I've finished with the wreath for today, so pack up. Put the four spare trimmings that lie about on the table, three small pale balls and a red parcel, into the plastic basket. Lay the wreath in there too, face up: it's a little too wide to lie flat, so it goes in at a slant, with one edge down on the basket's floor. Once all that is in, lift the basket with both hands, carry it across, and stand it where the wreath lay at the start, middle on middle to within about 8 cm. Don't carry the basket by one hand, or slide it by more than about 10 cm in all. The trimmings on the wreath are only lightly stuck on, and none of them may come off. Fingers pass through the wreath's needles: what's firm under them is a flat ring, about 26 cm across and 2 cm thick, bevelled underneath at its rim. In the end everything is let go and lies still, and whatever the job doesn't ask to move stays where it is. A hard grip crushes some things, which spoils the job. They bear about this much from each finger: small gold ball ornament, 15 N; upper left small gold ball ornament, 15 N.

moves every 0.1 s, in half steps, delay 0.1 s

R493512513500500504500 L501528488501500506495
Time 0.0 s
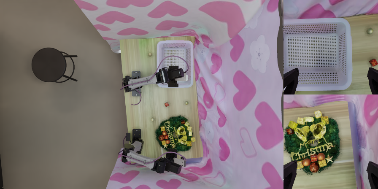C592 R555918127548588498496499400090 L558922264546589499498500400090

R484524525499498506500 L502556476503498512495
R484524523499500506500 L502554478503498510500
R482518523500500504500 L504554478503496508491
R482512521500502502500 L510554479503494506491
R480516526500502504500 L509570471505494510495
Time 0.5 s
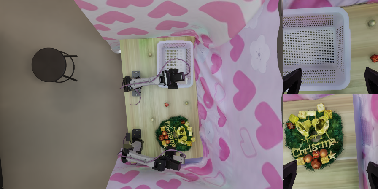C592 R553923130543590499498500400090 L558932260538593500497501400079

R484512519 L508550479503494506500
R482516523500504504492 L511552483503492506491
R478524528499504506492 L514560481505490508491
R473532538499502508495 L511578471505492514495
R478522526 L510560479503492512500
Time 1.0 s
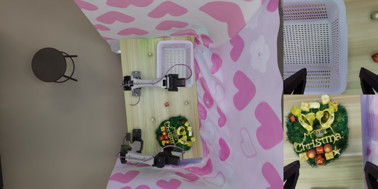C592 R550928136539592500500500400083 L558945254530595501497502400069

R478522524498506504500 L510558481503492510492
R476528528498506504500 L510560479505492508492
R471534536497504508500 L506574472505494512500
R466542541499504510493 L510578483505494510500
R466546545499506512493 L514570495504494504500
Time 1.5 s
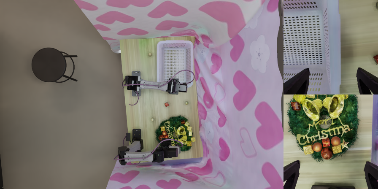C592 R545935144533595500502499400081 L558959248520598503497504400061

R471536534499506508500 L516548501502494498500
R471536536499508508495 L518544502502496496500
R471538538497508508495 L520546500
R473532534497506506500 L514542499
R471538536497508508500 L510528481
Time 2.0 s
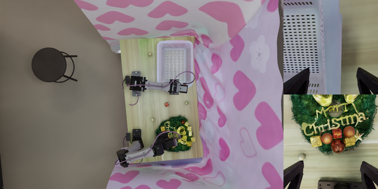C592 R538944153524597500505499400073 L560969248519598504499504400061

R471542538499508510500 L507512462
R475536532499506508500 L503504464
R473540534497508510493 L501504462
R470544542497508512493 L501502460502492500500
R473540536497506512495 L501500462
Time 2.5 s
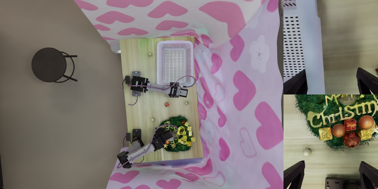C592 R533952161518598499506498400068 L561972242520598505498506400061

R471544536497508512495 L504498454
R471546540499508512500 L504494452498494500500
R471540536499504512500 L504494458
R469544539499506514500 L502496458
R466548547501506514500 L501496462500494502500
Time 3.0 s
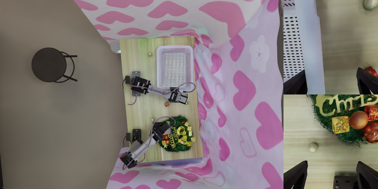C592 R527961170510599497506497400062 L561972233520598505498505400061

R469540539501504512500 L501496468
R471538534501504514494 L500496478
R473532532501506512494 L499496490
R469538537499504514494 L498496498
R463542539499502514500 L498494504
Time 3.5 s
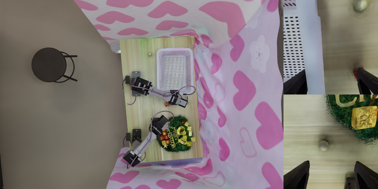C592 R523969178504600498507498400057 L562972229521598505500505400061

R472530526499504512500 L496488518
R483516513499504508500 L495482534
R490504501500504504500 L492452525
R490502497 L489424513
R488502495496502504500 L490424499
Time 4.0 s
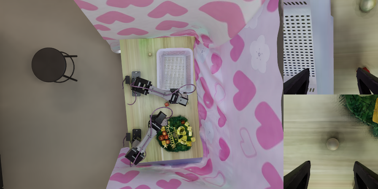C592 R521973183501600499506499400055 L562969231519598506501506400061

R489502493496502506500 L508444477499504494495
R489502493496502506500 L520474460497504494495
R491502491496500504500 L537486439497504490500
R493502493 L534494453497500492500
R494502496 L546514460497498490500
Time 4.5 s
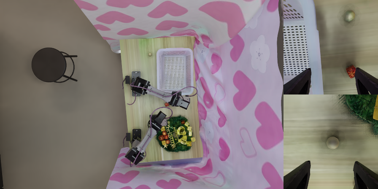C592 R520973182499600498505499400055 L565962225525597502498503400057

R496502496 L549526468499496490500
L557534467499498490500
L555530467497498488500
L542512476497498488500
L538506481497498488500
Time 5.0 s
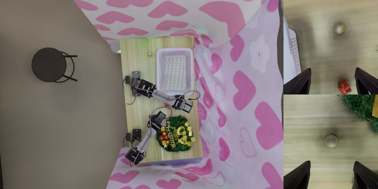C592 R519973182498600497506497400055 L572969219527596501498502400057

L531510485499498492500
L529518488501498494500
L525518490
L523512492
L523510492
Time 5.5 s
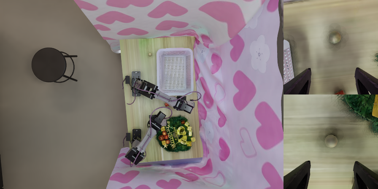C592 R519973182498600497506497400055 L577972217530595499498500400057

L521512494
L521512494501498494500
L521508494501498494500
L516504495
L510506499
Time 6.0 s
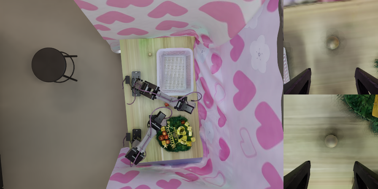C592 R519973182498600497506497400055 L579974215532595498498499400057

L506504501
L504504500
L504502500
hold
L504498498
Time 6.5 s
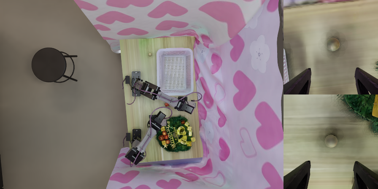C592 R519973182498600497506497400055 L580975216532595500498500400057

L504496498
L502496498
hold
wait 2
R500528502500500500492 L512526499500500500490
R500554502500500500492 L524550498500500500490
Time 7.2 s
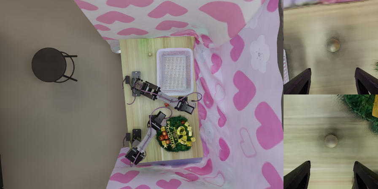C592 R519974182498600497506497400053 L580975215533595500499500400055

R500554504500500500495 L524552498500500500495
R503554508502500498492 L524554502500500500492
R509546517504500496492 L522544502500502498492
R507546515504502496495 L520546504
R507542513 L515546507
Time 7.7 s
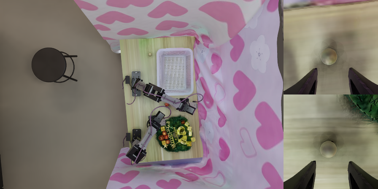C592 R518984180497600496506496400041 L584983213533594500499500400040

R507532513 L511538511
R507526511 L507532513
R505522508 L505530514
R503522506 L503530516
R501522506 L501532516
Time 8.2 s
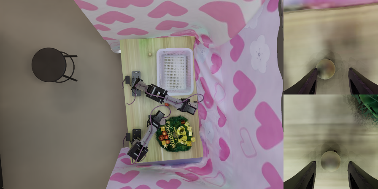C592 R518990181498600497506497400040 L588988212534594499499500400040

R502522504 L499536516
R502518504 L497532516
R502512504 L495526516
R504508504 L493518515
R502506502 L490516517
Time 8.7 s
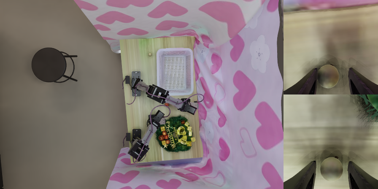C592 R518992182499600498506498400040 L589991212535594500499500400040

R500504500 L490518517
R500504500 L489518517501502506500
R500504500 L491514513
R500504500498500502483 L494510505500502504485
R500502500500500502483 L496506500500502502485
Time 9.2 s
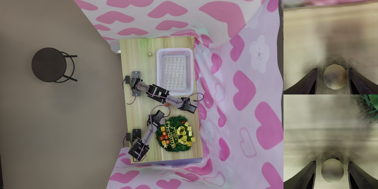C592 R518993182499600498505498400037 L588993214533594500499501400036

R500500502500500500491 L496504498500500502492
L496502500
L496502500
L496502500
L496502500
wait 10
L498472500
L498442500
L500434500
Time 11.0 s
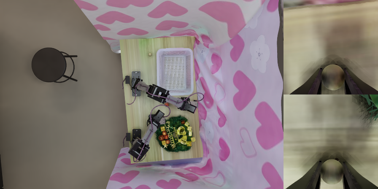C592 R518993182499600497505497400026 L587993215532595501498501400027

R507470517502496498500 L508390499497500494500
R513444531504494498500 L516346495495500490500
R512448527502494498500 L521356494493500485500
R512428529502492498500 L511350515495500486500
R508412529498490500500 L486362543497500490500
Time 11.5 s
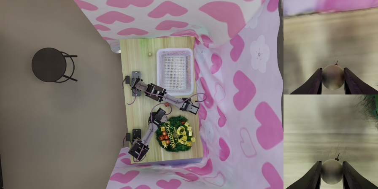C592 R522986188501600501507501400026 L587978214530595500498501400027

R511400535500488498500 L476386570499500494500
R513404535500488498500 L479400583499500488500
R504422520494488501500 L477420584499504488500
R496454502490490503500 L479448558501506490500
R501460510492488501500 L479464556501508492500
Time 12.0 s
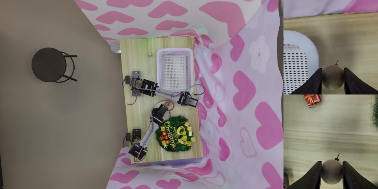C592 R526968199505600506512506401026 L582964228530595501502501400027

R506460519492488499500 L479468562499508488500
R517448538496486498500 L475468578499506486500
R515458531498488498500 L491460561497506484500
R517470534496488498500 L497458556498508480500
R519480540494488497500 L495462560500508480500
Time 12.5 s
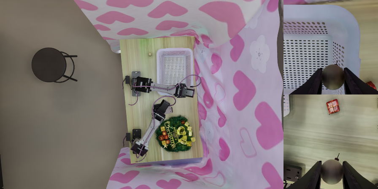C592 R529959207506600508518507402026 L575964242528596502503501400027

R525478558496486496500 L486468575500506482500
R520484544498488496500 L495464558500508480500
R522490544499488494500 L497462556500510480500
R526496548499488494500 L495466560502510480500
R533498565501486494500 L487468577502508480500
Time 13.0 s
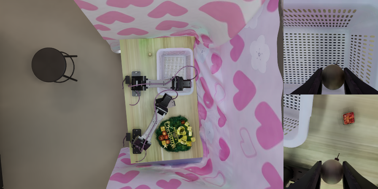C592 R533955219507599509523507403026 L569964254528596501504500400027

R526500550501488494500 L495466560502508480500
R526504548499488494500 L495466558504510480500
R527504555499486494500 L495466562504512480500
R534506571501486492500 L485468577504510482500
R526510552501488494500 L493468562504510482500
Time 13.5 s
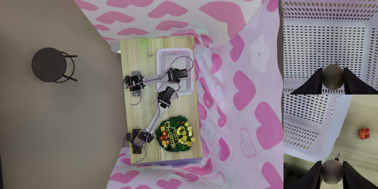C592 R539956233509599512529509405026 L564963269530595500506498400027

R524520546499488494500 L491470557506512482500
R526526548501486494500 L487474559505514484500
R533532565503484492500 L479474577505510484500
R526530550501486492500 L487472559505510484500
R526538548503486492500 L489486553505512484500
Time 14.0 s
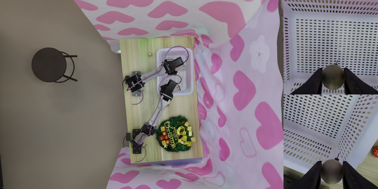C592 R544960244511598514536510407026 L558963283532595500508497400027

R526546550503486492500 L489498555505514484500
R533554561505486490500 L484510569505512484500
R526544548505488490500 L495506556507512487500
R524550544505488490500 L509524537507512487500
R524552546507488491500 L516542523509512485500
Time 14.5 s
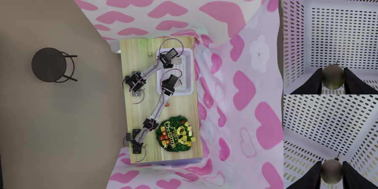C592 R548971254512598516542510410026 L552968294533594498506496400027

R529564555507488491500 L514562521509510485500
R526556546505490492500 L518542526509508485500
R523552540505490492500 L528530528511506483500
R519540534507490493500 L534520527514506481500
R519534534507490491500 L528526522511506483500
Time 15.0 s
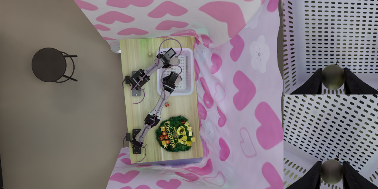C592 R551982260513598518546510412026 L551980294533594496504495400027

R517534532507492493500 L525524518511506485500
R516530527505492492500 L526510520511506483500
R512526521504494494500 L528502520511504483500
R511520515504494494500 L526500520509504485500
R509520513503496494500 L525500518509504487500
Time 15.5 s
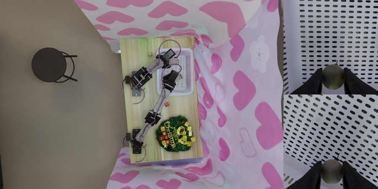C592 R553987264514597520548511413026 L551988295534594497504496400027

R509526509502496496500 L521502516507504487500
R506532503 L521500516507504487500
R504538500 L521500516507504487500
R504536498 L521496516509504487500
R504528500 L521490516509504487500
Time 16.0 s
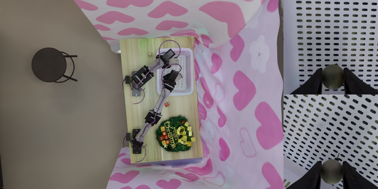C592 R553989265515596523549513414026 L552991295535594497504496400027

R504524498 L519486516509504489500
R502522496 L517486515507504491500
R502522496 L515486513507504491500
R502518496 L515486513507504491500
R502512498 L515488513507504491500
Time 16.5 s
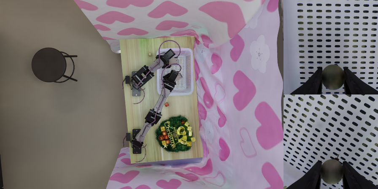C592 R553991266515596523550512414026 L552992295536593498503497400027

R502506498 L511488511505502492500
R502502496 L509490507503502494500
R502502496 L506492503
R502502496 L504492502
R502502496 L504494502
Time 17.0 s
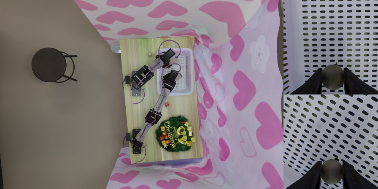C592 R553992266516596523551512415026 L554991296539592499501499400027

R500502496 L502494502
R500502496 L502494502
R502502496 L502494502
R500502496 L502494502
R500502496 L502496502
R500502496 L502496502
R500502496
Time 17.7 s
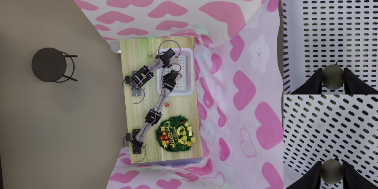C592 R553992266516596523551512415026 L554990296539592499501499400027

R500502496
R500502496498500500523 L502498502500498500522
R500502496498500500522 L500500500500498500522
R499504494496500500514 L500500500500500500513
R497504492
R497504492
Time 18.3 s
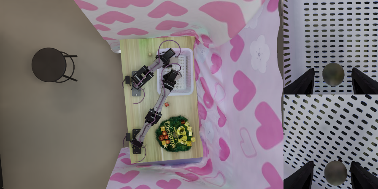C592 R553991267517596524551513415047 L554990297540592500501499400048

R499504492
R499472492 L496476500500494500500
R497440492 L492452501500488498500
R495396492 L486416503500482496500
R495358494506500501500 L480396502498476496500
R482344472506500504500 L462396501494470497500
R470352447501502508500 L444404497490466499500
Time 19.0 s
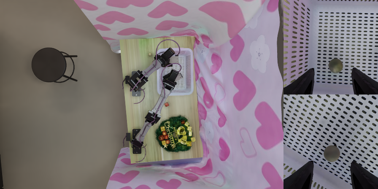C592 R553979264516597520551509414047 L554975298546589506508502400048

R466382429495502512500 L428434496488468503500
R470374429501502510500 L422458493488470503500
R477366438509502507500 L422474491488474503500
R483388460514502505500 L447490489488482503500
R487404459514500505500 L445502489490486501500
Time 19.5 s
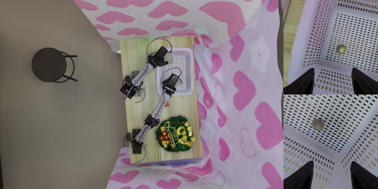C592 R549964251511599511549504413047 L542959301548586515528501404048

R490420449513500507500 L439510491490486501500
R492422433511500507500 L424510496490484499500
R498418458518500502500 L445512489492492501500
R505420462522498500500 L447520487492494499505
R506436456520498502500 L441526487490494499505
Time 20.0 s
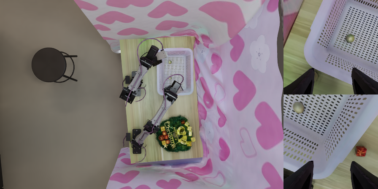C592 R548957237506600506547502412047 L531956303548585520541499409049

R505448438516498503500 L424528492492488497500
R509448463520498500500 L449522490492496499500
R511458467520498500506 L457530486492496497500
R509472467520498500506 L455540488492494495500
R508488453518498504500 L441548491493484493500
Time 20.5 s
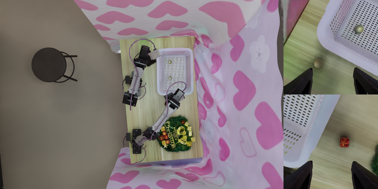C592 R550957223502600503545501411051 L518958304548584524551496414053

R506478472520498500500 L461536491494492496500
R511488487520498498500 L477540492497494494500
R508502503520498496500 L483548492497492492500
R502514502518498500500 L478556494497488492500
R506512504520498500500 L482548498499488492500
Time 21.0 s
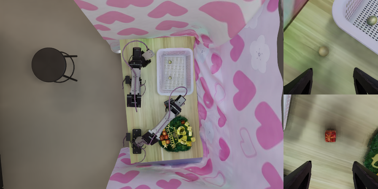C592 R548966211495600498545500411052 L509967303547584528562491422053

R513488517523500494500 L494528503503496494500
R512482523523500492500 L498524504503498494500
R510478527523500492500 L500524502503498494500
R508482525523500494500 L498530500501496494500
R506482525520500496500 L500528498
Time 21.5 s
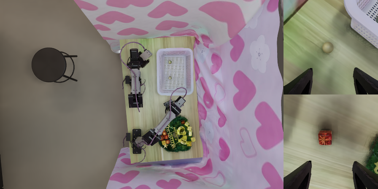C592 R549972209493600497544501410052 L507970304547582532566491425053

R508478527521500494500 L502524498498496496500
R508478525521500494500 L502522498
R508480525520500496500 L500524496496496496500
R508480523518502496500 L500524496496494496500
R510476525520502496500 L500522496496494496500
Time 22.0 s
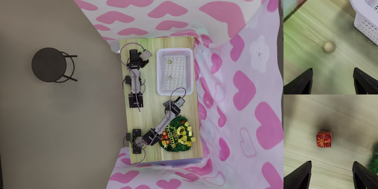C592 R548976208493600498545501411052 L506973305547581534567491426053

R508474525518502496500 L502518496496496496500
R508472525518500496500 L502514496
R508468527518500496500 L503512494
R508468525518500496500 L503514492
R506468525518500496500 L503514492
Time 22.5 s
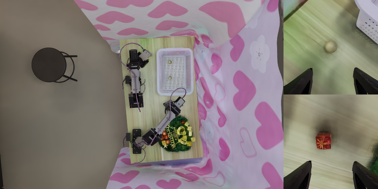C592 R548976208493600498545502411052 L506974305547581535569491428053

R506468525518500496500 L503512494
R506468523516502495500 L502506496
R507472517512500495500 L502504498
R505482510508500497500
R505492506
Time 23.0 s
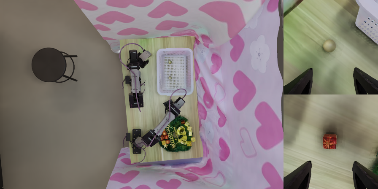C592 R549973210494600505545507411052 L506975304548581534569489428053

R504496504
R504498502
R504498502
R504498502
hold
hold
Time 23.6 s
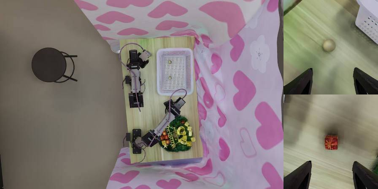C592 R549972211495600506545508411052 L506976304548581534569489428053

hold
hold
R496522502498500500496 L509516511
R492544503 L518534524
R488566503498500502491 L527548534500500500490
R484580499496502504493 L526546542506498503490
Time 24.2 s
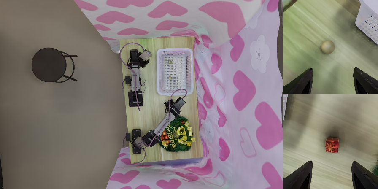C592 R550974212496600508545509411048 L508979305550581531568486428051

R486574503 L518534546510496505494
R488570505496502502495 L514522547514494503500
R488568505496502504495 L510518543514494503500
R486564503494502503500 L509518535510496503500
R484560501494502505500 L508514529510496505500
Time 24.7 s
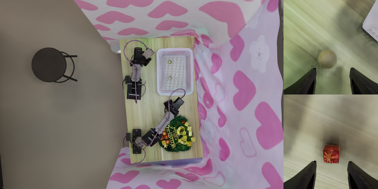C592 R550982212497600509545509411040 L513988309550581530568485428043

R484552499494502505500 L506510527508496505500
R482550496494502505500 L504510522508498505495
R480550494492502505500 L502512520506498504495
R480552494491502507500 L504512518506498504500
R478554494491500507500 L505512516506498504500
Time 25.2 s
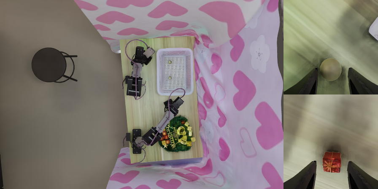C592 R550986213498599510545510411040 L515991311550581531568486428039

R479548492491500507500 L503508514506498504500
R479542490491502507500 L499504514506498504500
R481536492491502507500 L497500512506498504500
R479536490491502507500 L495500510504498504500
R479536490491500507500 L495502508
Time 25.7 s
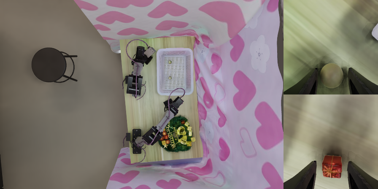C592 R550988214498599510545510411040 L516992312550581532568487428039

R479536490491500507500 L496502506
R481530490491500507478 L497502506502498504486
R489518493494502503478 L498500504502498502486
R496504498498502502488 L500500504502500502493
R496502498498502502494
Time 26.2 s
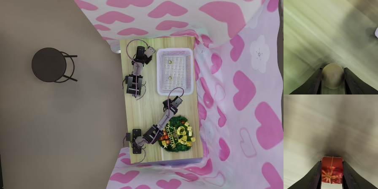C592 R548992213495600507544508411024 L515992313548581533569489428027

R496502498498500502494
R496502498498500502494
R496502498498500502504
R496502498
R496502498
R496502498
R496502498
R496502498
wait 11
R498468498 L492472481496498504500
R498434498 L483446464493498509500
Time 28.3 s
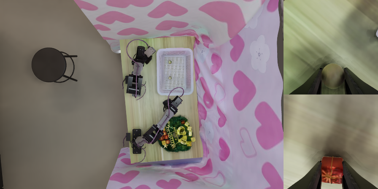C592 R547992213495600506544508410024 L515992313548581533569489428027

R503388506503490494500 L471410443491496515500
R518348522511480485500 L464392429488496519500
R521324534516466477500 L462394406478496526500
R518356526516472479500 L471442415474496522500
R516356523514466477500 L472448407468496525500
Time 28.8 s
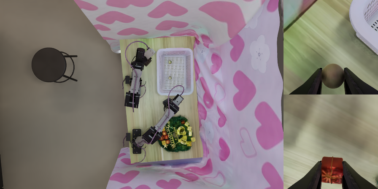C592 R547976215493600504551507414024 L512970307541584537571497429027

R517378538510460477500 L506454412465490531500
R524378566510452473500 L543434421469488535500
R527408585512452473500 L565450449475484532500
R523450580506456478500 L554482477479472530500
R522474572502462480500 L547508494481466531500
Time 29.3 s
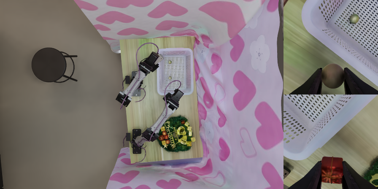C592 R549956228502599510572505431024 L523958293529594520565497424027

R524478550504474482500 L530506501492470521500
R527478557508474481500 L542494508499476516500
R529478563510472481500 L551492510499478514500
R535482581514468477500 L569498510494482518500
R527486564512474481500 L550500506497484514500
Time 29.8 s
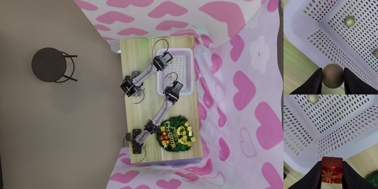C592 R551958240506599509584500445024 L535960293512598513572501430027

R522502550510474483500 L542512502495484516500
R524510546510472481500 L543524496494484520500
R529518557514468477500 L557536493490486525500
R530512553514474479500 L539528495494488520500
R530532549516474479500 L519538492494488520500
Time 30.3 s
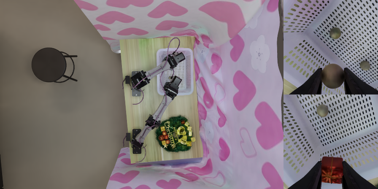C592 R551964248508599510592496460024 L549966292500600507574505433027

R532544545518472477500 L505548486494488520500
R532552543520470476500 L510566481492490525500
R540500554528476472500 L505556486494490522500
R545466566539478469500 L505548490497492514500
R547452566541480469500 L502540496497492510500
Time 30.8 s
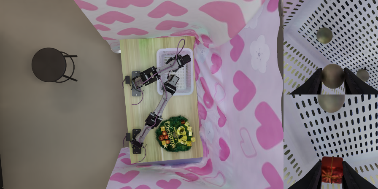C592 R550986248507600505597495475024 L553977288486599500575511435027

R540466552534482475500 L503542494497492510500
R536468547530486476500 L499544492497494510500
R536460547528488478500 L497532492497494508500
R534464545528492480500 L493524493497494506500
R534470543526494482500 L486524495497494506500
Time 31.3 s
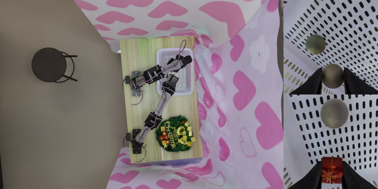C592 R551990251511599511598491483023 L555984288483599499576512436027

R533474541524496482500 L484526495497496506500
R533480541523496484500 L481526492497496508500
R531486539521498484500 L481526492497496508500
R531492541521498484500 L480526494497496508500
R531492541521498486500 L480522494497496508500
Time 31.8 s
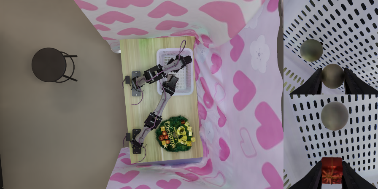C592 R551990251512598513598490484023 L555988288483598498576512437027

R531492539521498486500 L480516494499496506500
R531492539521498486500 L480510494499496506500
R531492539521498486500 L480508494499498506500
R531492541521498486500 L482504494499498506500
R531492539521498486500 L482504494497498506500
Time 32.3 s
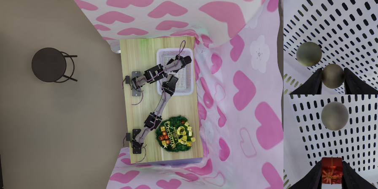C592 R551990251512598513598490484023 L554990288483598498577512437027

R531492539519498488500 L484502495497498506500
R531492539519498488500 L488500497
R531492541519498488500 L490500497
R531492541519498488500 L490498497
R531492541519498488500 L492498499
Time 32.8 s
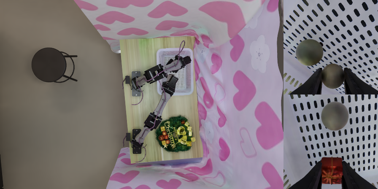C592 R551990251513598514598490484023 L553991287481598497577513437027

R531492539519498488500 L496498500
R531492539519498488500
R531492539519498488500
R531492539519498488500
R533492539519498488500
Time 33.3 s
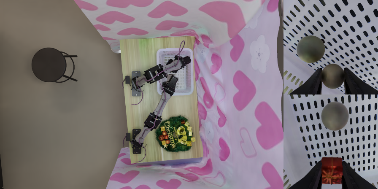C592 R551990251513598514598490484023 L552990287480598497577514437027

R531492539519498488515 L502500502502500500521
R531492539519498488515 L502500502502500500521
R529490537519498488510 L502500502502500500512
R524482526515498489500
R520480520513500491500
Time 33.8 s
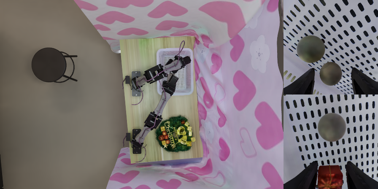C592 R553992254515597518598488485036 L552990287480598497577514437047

R515482513508500495500
R512452505504502496500
R506424503
R506416503
R502400496
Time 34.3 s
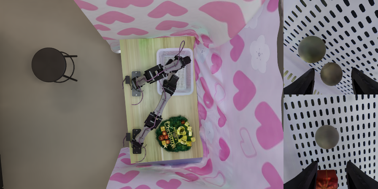C592 R554988257517596521598486485036 L552990287479598497577515438047

R501392490502504498500
R497378484502506498500
R495388484504506498500
R489370461504516498500 L504472478492506495500
R485352441504526500500 L506446456485512491500
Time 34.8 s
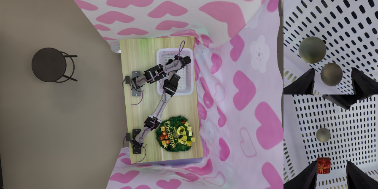C592 R554975257518596522598485485036 L552990287479598498577515438047

R479342414506536501500 L510408427475518484500
R486370429508530499500 L511416439479516482500
R484382410508536499500 L510400429476518480500
R484422406504536500500 L504414426473518482500
R481448396502538504500 L503416418471520483500
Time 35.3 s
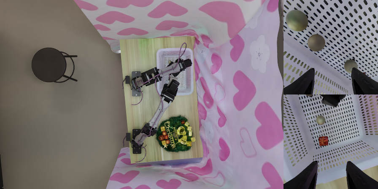C592 R551953246523595523594485470036 L554978277486598490572503431047

R481452396504538502500 L505416416471520482500
R491454423508532499500 L504434434477516484500
R492456429510532497500 L504444428477516484500
R492462427510532495500 L505450420475518484500
R487468413510534497500 L508448408474520480500
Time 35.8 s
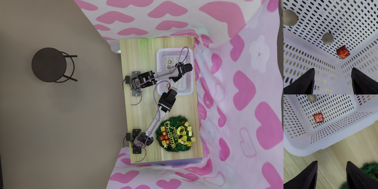C592 R547948229524595519588487454036 L555967265491597478565489425047

R490466427510530497500 L510452425476516480500
R492462429510530495500 L511460421476514480494
R492466427510530495500 L513470415476514480494
R486474410508534497500 L514474401474518478500
R490474425508528497500 L513478417476512480500
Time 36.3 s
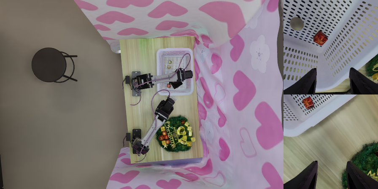C592 R544946214528595517579488441036 L556961249494594468554476420042

R490470427508530495500 L513484419476510480500
R489474423508530497500 L515488413474510480500
R484478408506534497500 L516490401472512478500
R487478423506528497500 L517486415474510480500
R485476422506528499500 L521488417472508478493
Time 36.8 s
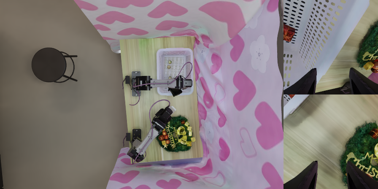C592 R541943199532593516569489428036 L556961233496590457544463418042

R483482416504530500500 L521490416472510476493
R478486402504534500500 L518492401468514475500
R479486418502528500500 L519488417472512476500
R477484418504528500500 L523488422470512475500
R477486416502528500500 L523492420468512475500
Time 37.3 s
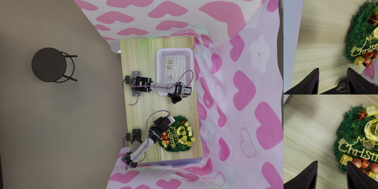C592 R538940185536592515557491418036 L557963219499585447534451420036

R474490401502532502500 L522496410466516473500
R475488420502526502500 L521494423470512477500
R473488419502526502500 L522496426470514477500
R471492417504526504500 L523502424468514477500
R468494405504528504500 L519512415466518477500
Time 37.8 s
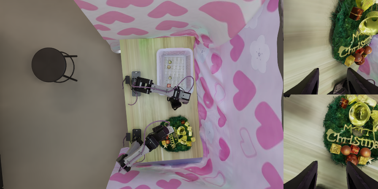C592 R536938169539591511542493410036 L559964206502578437523438425036

R468492425504520504500 L516510429469516481500
R466492433503516506500 L520504433470514479500
R467496437503514506500 L521498438470514479500
R467498437503514506500 L515500439472514480500
R468498451504510504500 L513500447473512482500
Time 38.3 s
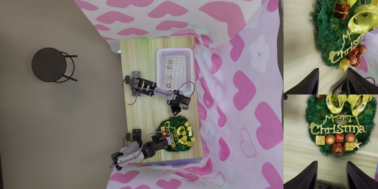C592 R533936153541591505524495403036 L560969195501570428512429431036

R471498465503504506500 L511494463479508486500
R474500474503502506500 L510486475483506489500
R476498476504502504500 L510484483485506491500
R477496482506500503500 L505486484487506491500
R479496488506500503500 L505486486489506493500
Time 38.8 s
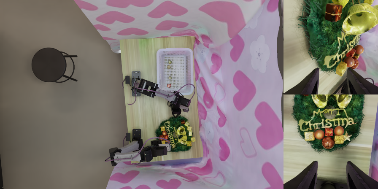C592 R531936144541591502516495401036 L561970192502566425508425435036

R481496490 L505488486489504493500
R481496492504500502500 L503490488491504493500
R481494490 L503494492492504495500
R482494494504500500500 L498498496
R486494501
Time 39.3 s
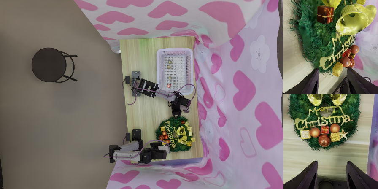C592 R530936140540592501513496401036 L562968190502561421504421439036

R488494505
R487494507
R487494507
R487494507
R490496505
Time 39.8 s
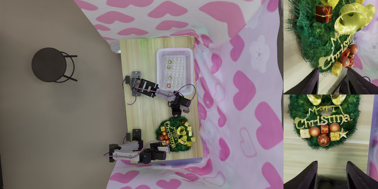C592 R529936140540592502514496401036 L561968190502561421504421439036

R494496503
R498494502
R500496500
R502496500
R504496498
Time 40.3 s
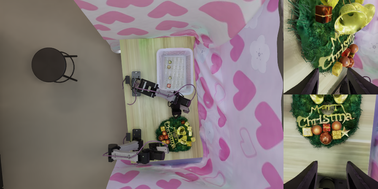C592 R527935141541591504514498401036 L561968190502561421504421439036

R502496500
hold
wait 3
L501528492
L502554482
L504578474
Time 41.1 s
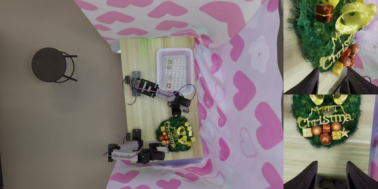C592 R528935141541591504514498401036 L561970189501561421504421439036

L511582471500500496500
L520554476497498492500
L526542476495496490500
L526538478495496490500
L522542476497496490500
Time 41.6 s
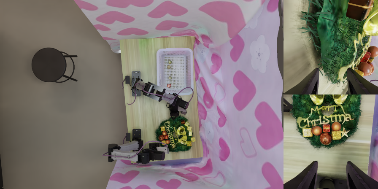C592 R528935141541591504514498401036 L559986185497562422505422438036

L518544475499496492500
L519524465499496492500
L515520461502494496500
L510518459504492500500
L510518459508492503500
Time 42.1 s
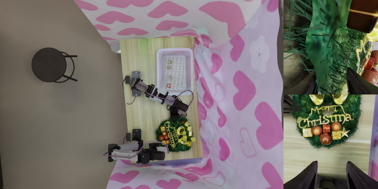C592 R528935141541591504514498401036 L560990179499558419499419442035

L512520475508490505500
L511520489508490505500
L510520501508490505466
L508520503508492505466
L506512501506494503485
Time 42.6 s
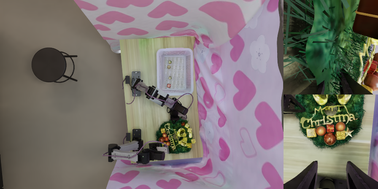C592 R528935141541591504514498401036 L561991175500560420500420440014

L506508501504494502488
L506508501504494502488
L506506501504496502488
L506482503498496502490
L506456503494496501490
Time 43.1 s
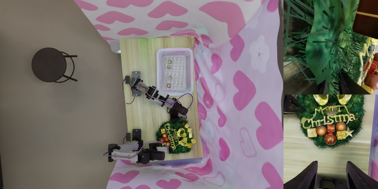C592 R528935141541591504514498401036 L561991174500560420501420440013

L504432502488496501490
L504410502484496501490
L504416498484500499490
L504426496482502494490
L509436493481506490490
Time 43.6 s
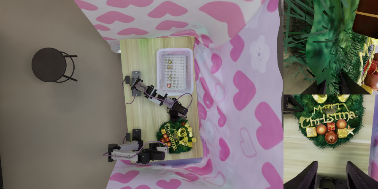C592 R528935141541591504514498401036 L560988175500561421508421439013

L511438491481506488490
L511438491481506486490
L511438491481506486490
L511440491481506486490
L505450488483508489490
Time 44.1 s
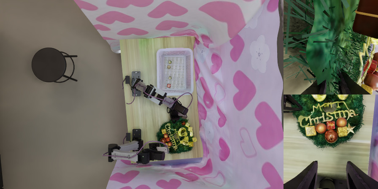C592 R528935141541591504514498401036 L561986176501560420508421440013

L499468488487508493490
L497484490490508495490
L499494492494506496490
L500498496496504496490
hold
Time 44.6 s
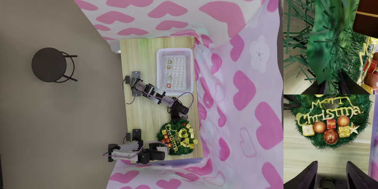C592 R528935141541591504514498401036 L561980174501555416504416445012

hold
L500506500
L500506500
L500506502
L500506502
L500506502
L498506502
L500506500
L498506500
L500506500
L500506502
L500506502
L498476502
L498448504
L492414523502488502490
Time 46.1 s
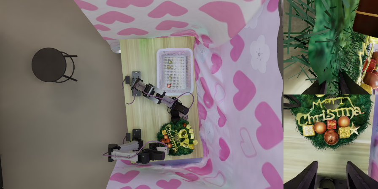C592 R528935141541591504514498401036 L561980174500554416503416446012

L492378542500478498490
L491364563498466496490
L483378583500458500490
L474410596503452508490
L471428602507448513490
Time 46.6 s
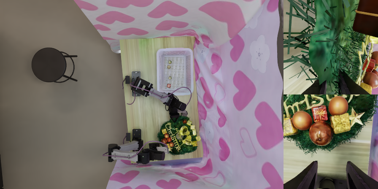C592 R528935141541591504514498401036 L558957184514552415506414449012

L474444598507450513490
L476454592505452510490
L481470583505458510490
L479482584505458510490
L478486588505458508490
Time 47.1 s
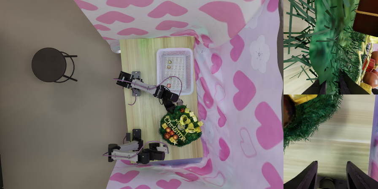C592 R528935141541591504514498401036 L553945201534552422521415452012

L479488584505460508490
L477490586503462506490
L476494588503462506490
L475500586503462506490
L471500586503464506490
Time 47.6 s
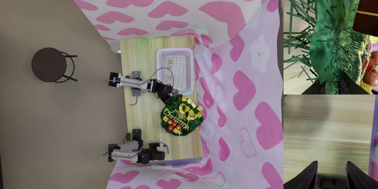C592 R528935141541591504514498401036 L549942217550554432533416458012

L469502586504464504490
L471504580504468504490
L465504575502472504490
L464502573502474504490
L467502557502480504490
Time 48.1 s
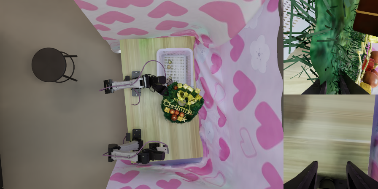C592 R528935141541591504514498401036 L544942235565555448544417467012

L465498555502482502490
L463492555500484500490
L462486565500480498490
L462480565502480496490
L461474559503486492490
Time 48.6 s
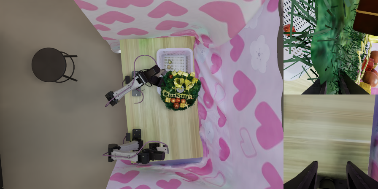C592 R528935141541591504514498401036 L539944253574558465554418479012

L461478555501486494490
L472482526
L475482514499500494490
L479478510497500494490
L478474522495492492490
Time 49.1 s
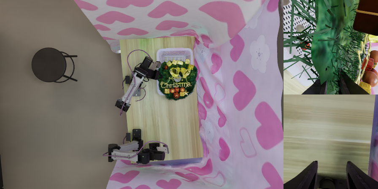C592 R528935141541591504514498401036 L533944267578559479557419484011

L484476519495494494490
L487478507495496494490
L492476499495498492490
L494476497493498491490
L496476496491498491490
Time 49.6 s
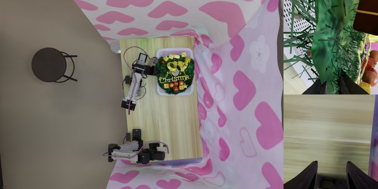C592 R528935141541591504514498401036 L530944275579560486558420488011

L499474494491498491490
L499474494489496491490
L498474496489496491490
L499474492489496491490
L503476486489498491490
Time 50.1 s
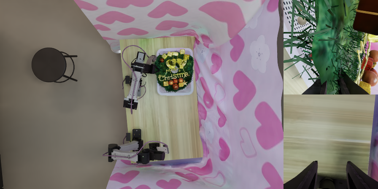C592 R528935141541591504514498401036 L528944278579560489559420489011

L504476480489500491490
L506476478489502491490
L506476478489502491490
L506476478489500491490
L504478480489500493490
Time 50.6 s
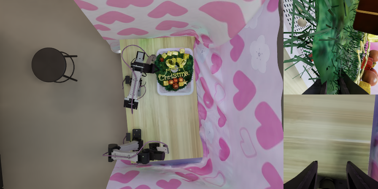C592 R528935141541591504514498401036 L529943279580559490558419489011

L501486484490500495490
L501492488492500497490
L501498494
hold
hold
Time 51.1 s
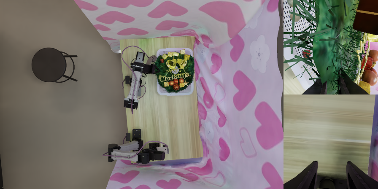C592 R528935141541591504514498401036 L529940277582556487555417493011

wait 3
L498510500501502510490
L498520500500502518490
L496532502501502532490
L492546503502502544490
L487552509504500552490
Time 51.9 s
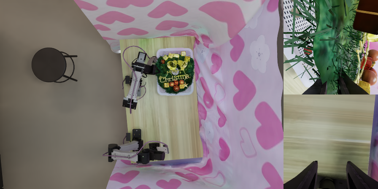C592 R528935141541591504514498401036 L530942275578560483560420492011

L483556515505498555490
L482560521505496557490
L482562523507494555490
L484548525510492543490
L486542527513492533490
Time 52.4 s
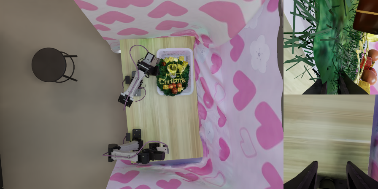C592 R528935141541591504514498401036 L529951272557578477579439489011

L485538529512492525490
L488540525510494523490
L488538521510494521490
L489538517509496517490
L489540515509496515490
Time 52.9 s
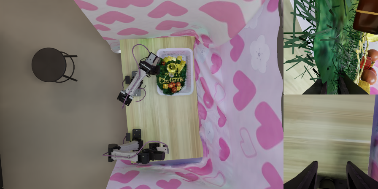C592 R528935141541591504514498401036 L528954274550584479584447489011

L489542515507496515490
L489542515507496513490
L489534513507496513490
L489530513509496513491
L487524513507496513491
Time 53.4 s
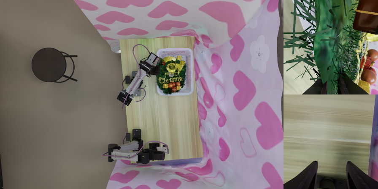C592 R528935141541591504514498401036 L529957274550584480585448489011

L487524513507498513491
L487522513507498513491
L487522511507498513491
L489520511507498511491
L491516507505498508491
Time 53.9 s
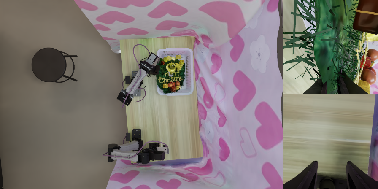C592 R528935141541591504514498401036 L528959275548586481586450489010

L496508506504498504491
L496504504
L496502504
L496502502
L496502502
L496502502
L496502502
L496502502
L496502502
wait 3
L498502498500500502521
L498502498500500502521
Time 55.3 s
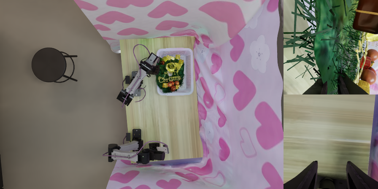C592 R528935141541591504514498401036 L527960276546587483587452488012

L500502498498500500517
L502498496
L502498496
L503498494
R502506520502500502500 L492476499
R504510543502502504500 L480456502
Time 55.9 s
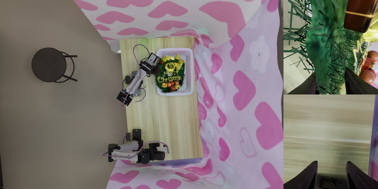C592 R528935141541591504514498401036 L527960276545588484588453489030

R507516561504504504500 L489436515504512498500
R511520559504512504500 L504428520512524499500
R513524561504520504500 L526442522516534499500
R516524568502522504500 L536460523520538500500
R515520556502520502500 L533476517518534502500
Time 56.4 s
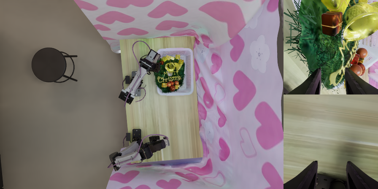C592 R528937155537593509520501402036 L528950281546588485585452479030

R517520554502522500500 L534480525520534502500
R517518560502522500500 L537478533524534502500
R513516557502516498500 L537478535522532500500
R515516563504516498500 L539482541526532498500
R518512568504518498500 L540484546528534498500
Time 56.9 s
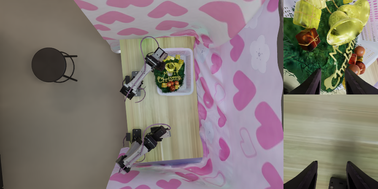C592 R529943169532595506516501401036 L535946284542589484579455459030

R517508562504514496500 L538486543526532498500
R520506570506514497500 L542486550526534496500
R520504574506514497500 L542488552528536496500
R518500568506510497500 L538488547526534498500
R518504574506510497500 L540490552528536496500
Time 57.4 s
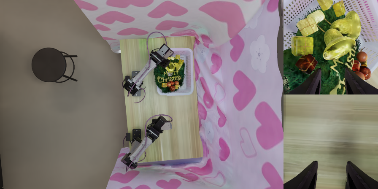C592 R531947183529595506511503401036 L542945291540591486569460440030

R518506576506510497500 L541492556528538496500
R514504569506508497500 L538494551526534496500
R516506574504510496500 L542498552528538498505
R516508576504510498500 L544502552530540497505
R514504571504508498500 L542500550526536496500
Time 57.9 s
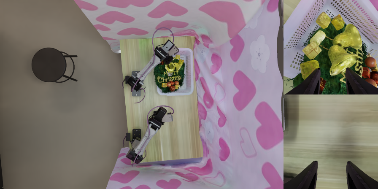C592 R533950197527596507508505400036 L549945299538592490556468423033

R514508573504508498500 L546506552528536496500
R512510575504508500500 L550510552528538496500
R510508569504506498500 L548510548526534496500
R510512573504506500500 L552516549528536496500
R508512575504506502500 L558520551530538497500
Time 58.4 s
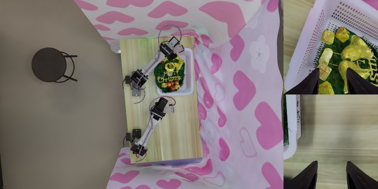C592 R535953212526596508505507400036 L556949306538592493539477411035

R506508569504506502500 L554516547528536496500
R503510558504504502500 L554520547527534494500
R498510542 L550520544527532494500
R499506538 L551520542525530494500
R497506536502502502500 L547516538522526496500
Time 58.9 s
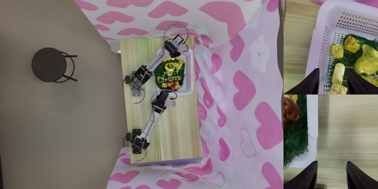C592 R537956223526596510503509400036 L564954312537593496520487403035

R497506532 L541512534520522496500
R496506528 L536508529518520496500
R496506526500502502500 L532506527516516495500
R494506524 L530506525514514497500
R494508522 L530504525514514497500
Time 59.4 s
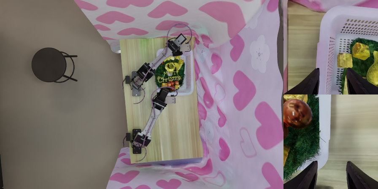C592 R538956229525596511502511401037 L569958315538592498510494401035

R494508520500502504500 L530504523512514497500
R494508520 L528506522512512497500
R493506513 L522504520510510497500
R491506507 L519500516510508499500
R490504503 L517498513508506499500
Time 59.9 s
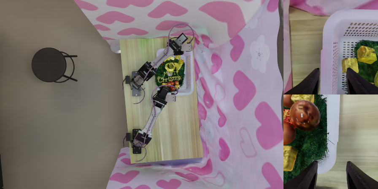C592 R538957232525596512501512401037 L571960317539592499505497400035

R492504501 L515496513506504499500
R492504501 L515498513506504499500
R492504501 L513498513506504499500
R492504501 L511500509504504498500
R494504499 L508500505
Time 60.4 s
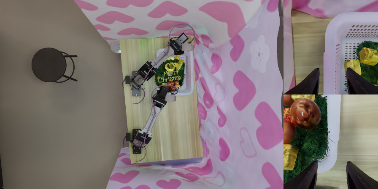C592 R538957232524596512501512401037 L572959318539592501503499400035

L504498502
hold
hold
hold
R506522503500500500496 L512520501
R508542503 L520538504
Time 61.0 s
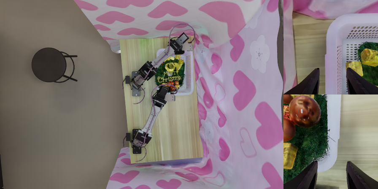C592 R537958232524596511501511401036 L573959318539592501502501400035

R508548501 L520544502
R508554501 L516548501
R512546503 L510546499
R514542503 L508542499
R512534501 L504536496498494502500
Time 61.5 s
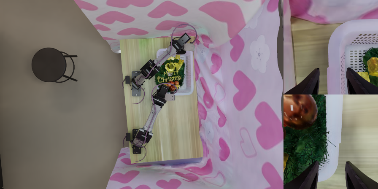C592 R538964233524597510501510401034 L578965319540591502500502400035

R512530499 L501532494496494502500
R510528499 L501530494496494502500
R510530497 L500532496496494504500
R510532495 L501536494496496504500
R510534495 L499536494496496504500
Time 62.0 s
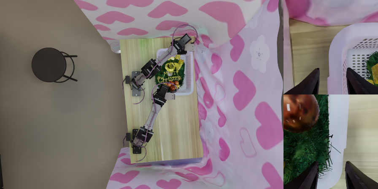C592 R538968235524596511501512401034 L580969320541591503500503400035

R511530493 L497532494496496504500
R511524493 L495526494496494504500
R511518491 L493520493494494503500
R509514491 L491520493494494503500
R509514489 L489518493494494503500
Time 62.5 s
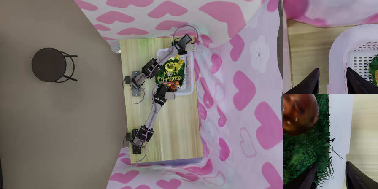C592 R539970235524596512501512401034 L581971320541591503500503400035

R507514489 L489518493494496503500
R507512491 L491516493496496504500
R503508494498498500466 L494508496496498502466
R500502498500498500466 L496504498498498502466
R500502498500500500485 L500500504500498500482
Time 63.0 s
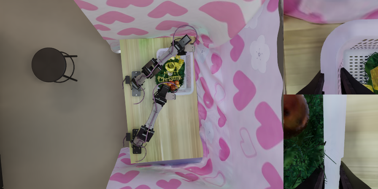C592 R540972234524597511501511401016 L580973318540592500502500400019

R500502498498500500485 L498500504502500502482
R500502498498500500485 L498500504502500502482
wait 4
R498476498 L500476502
R498452500 L500450500
R501416494 L501416494
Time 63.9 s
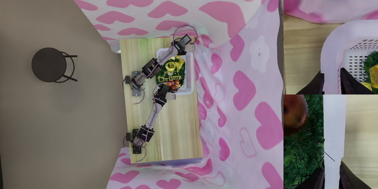C592 R539971234523597511501511401016 L580973318539592500503499400019

R501384486 L501380486
R498382452500502496490 L506374448503504494490
R495386417500504496490 L508380410503508494490
R489410397500506496490 L508404386503510494490
R487430395503506494490 L508420384505510492490
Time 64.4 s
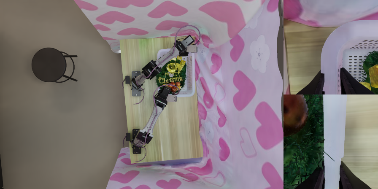C592 R539958229521597510499511401016 L581961312536593498501498400018

R488452403503506494490 L505440394505508492490
R492466433501502494490 L500458430505506492490
R495472439501502492490 L504462432505506490490
R495474435503502492490 L506460430507506489490
R495472421503504490490 L509456412507508489490
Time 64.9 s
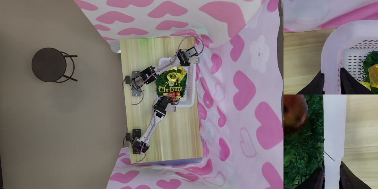C592 R537954214521597509493510401016 L583957294535594495496497400018

R498468434503502490490 L510452429507506487490
R499468436501502490490 L508452430505506486490
R500472434501502490490 L508456430505506486490
R497474421501504490490 L511458417507508487490
R497472436503504490490 L508458430507506487490
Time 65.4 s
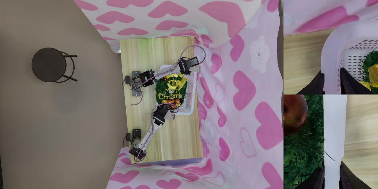C592 R535954200521597508489510401016 L585957279534594494492497400018

R497472438501502490490 L508458432507506487490
R497474436501502490490 L508458432507506487490
R496476425503504490490 L511460421507506487490
R499476440503502490490 L508460434507506487490
R497474440503502490490 L505460436507506487490
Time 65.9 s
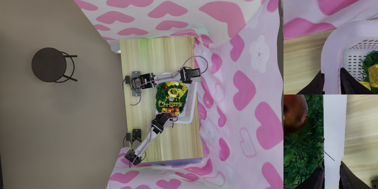C592 R533953185521598506483510402016 L587956260534594492486496401018

R497476438501502490490 L507460436507506487490
R496478427503504490490 L509460422507506487490
R499476442501502490490 L509460437507506487490
R499478442501502490490 L511460439507506487490
R501480442503504490490 L515460437507506485490
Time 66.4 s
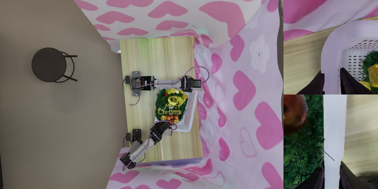C592 R531952174521598505480509402016 L587956248533594490483496402018

R500482430503504490490 L519460421507508485490
R499480444503504490490 L518464433507508487490
R499482444501506490490 L520468433507510487490
R499484444503506492490 L520470431507510489490
R498484432503506492490 L521470419507510489490
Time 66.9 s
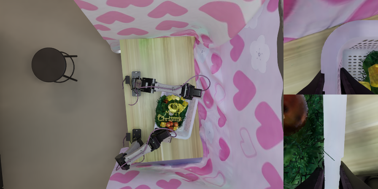C592 R530952162522597505477510403016 L589955234534594489480496402018

R499482446503504492490 L518470435507508489490
R496482448503504490490 L515470437507508489490
R497484446503504490490 L515470437507508489490
R497484436503506490490 L519470421507508489490
R496482450501502490490 L515472439507508489490
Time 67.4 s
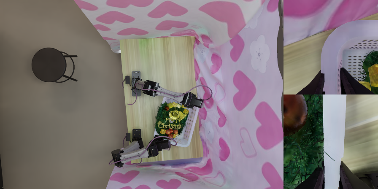C592 R529952149522598504472511405016 L591955218533593488475496403018

R498486450501502490490 L513476443507506489490
R498490448501502490490 L513480441509506489490
R499492436501502490490 L516480425507508489490
R499508436499502488490 L518500425507506489490
R503526442499500488490 L515516437507504489490
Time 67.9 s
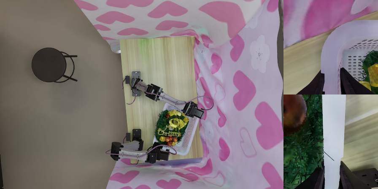C592 R527953134521598504466511407016 L593957200532593485469496405018

R507526460499498488490 L514516459507502489490
R517530471497496486490 L518522473505500486490
R522530478493494483490 L521522486503498484490
R523526484493494483490 L521520494503498484490
R519522488493494485490 L519522494501498486490
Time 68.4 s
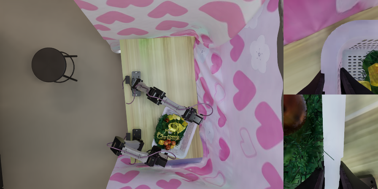C592 R525963130520598507464514408016 L592965194531594488468498405018

R521514488491496485490 L520514496499500484490
R521512490491496485490 L520512496499500484490
R521502492493496485490 L520502496501500484490
R521496492493498483490 L522496496501500484490
R519496492493498485490 L520496498501500486490
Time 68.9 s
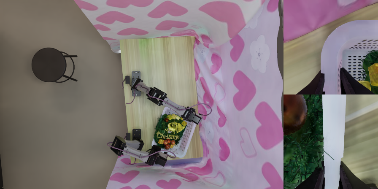C592 R525969129520598507465514407016 L592971194532594488468498405018

R514500495493498487490 L516502499503500488490
R512502495495498490490 L514506501503500488490
R510506497495498490490 L510510501505500490490
R508504497497498492490 L508512503505500492490
R506500499497498494490 L503510506506500495490
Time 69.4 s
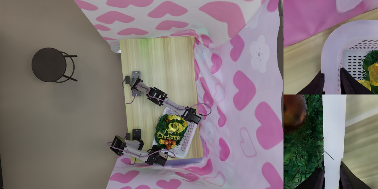C592 R527972128524597505466513407016 L594973192535592485468497405018

R502496500498498496490 L501508508508500495490
R502496500 L499508508508500497490
R502496500 L501508508508500497490
R502496500 L501508508508500497490
R502496500 L499508508508500497490
R502496500 L499508508508500497490
R502496500 L501506508508500497490
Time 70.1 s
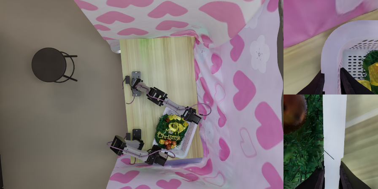C592 R527972128525597505466513407016 L594973192536592485468497405018

R502496500 L501506508508500497490
R502496500 L501506508508500497490
R502496500 L501506508508500497490
R502496500 L501506508508500497490
L501506508508500497490
R502496498 L501506510508500497490
R502496498 L501506510508500497490
R502496498 L501506510508500497490
R502496500 L501506510508500497490
R502498500 L501506508508500497490
L501506510508500497490
R502498498498500498514 L501496510508500497514
R502498498498500498514 L501488510508500497514
R502498498498500498513 L499476510508500497513
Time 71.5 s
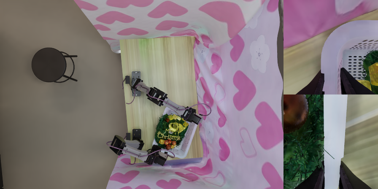C592 R527972128526596504467513406022 L595973193537592487468500405025

L494464503
R496484500 L478436504
R490464499 L465408507494502503500
R480432496 L455382508492502501500
R470412497 L449360508488502499500
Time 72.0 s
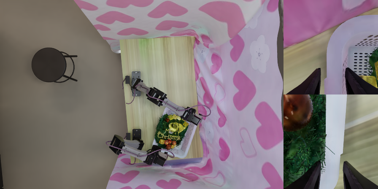C592 R527968128528596503468512406028 L592970195537593494468506405031

R468430501504502504500 L462378501486502497500
R467458509505500508500 L472414496486500499500
R471484514509498511500 L480452494488500503500
R477488512507498509500 L483468492490500505500
R485482509506500504500 L487466489488500503500
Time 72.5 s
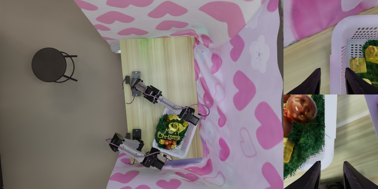C592 R523956126527596501467510406028 L588958197538592494468507406031

R489480509506500503500 L489464487486500501500
R491484509506502503500 L493466485486500499500
R491490507506502501500 L493472489488500499500
R493494507506502501500 L497476492492500499500
R495496508 L498486496
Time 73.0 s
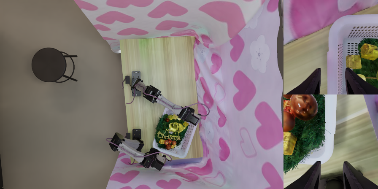C592 R522954126527596501468510406028 L587954196537592490468502405031

R499496508 L500496498
R499496508
R499496508 L500504502
R499496506 L500504502
L500504502
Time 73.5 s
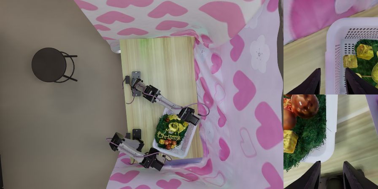C592 R522954127527596503468512406028 L587953195537592488468501405031

L500504502
L500504502
L500504502
hold
hold
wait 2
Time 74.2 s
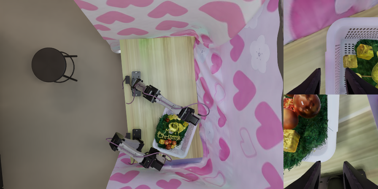C592 R522953127527596504468513406028 L587953195537592488468501405031

hold
L500504502
hold
hold
hold
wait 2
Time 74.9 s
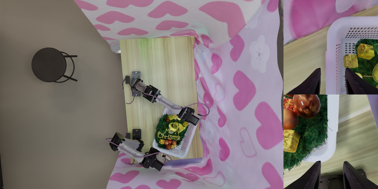C592 R522953127527596504467513406028 L587954196537592489468501405031

hold
hold
hold
hold
hold
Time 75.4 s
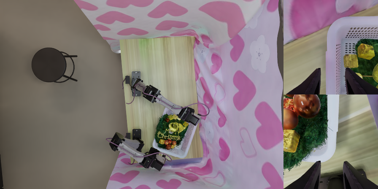C592 R522953127527596504467513406028 L587954196537592489468502405031

hold
hold
hold
hold
hold
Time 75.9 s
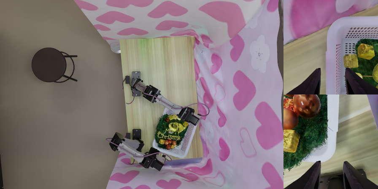C592 R522953127527596504467513406028 L587954196537592489468502405031

done
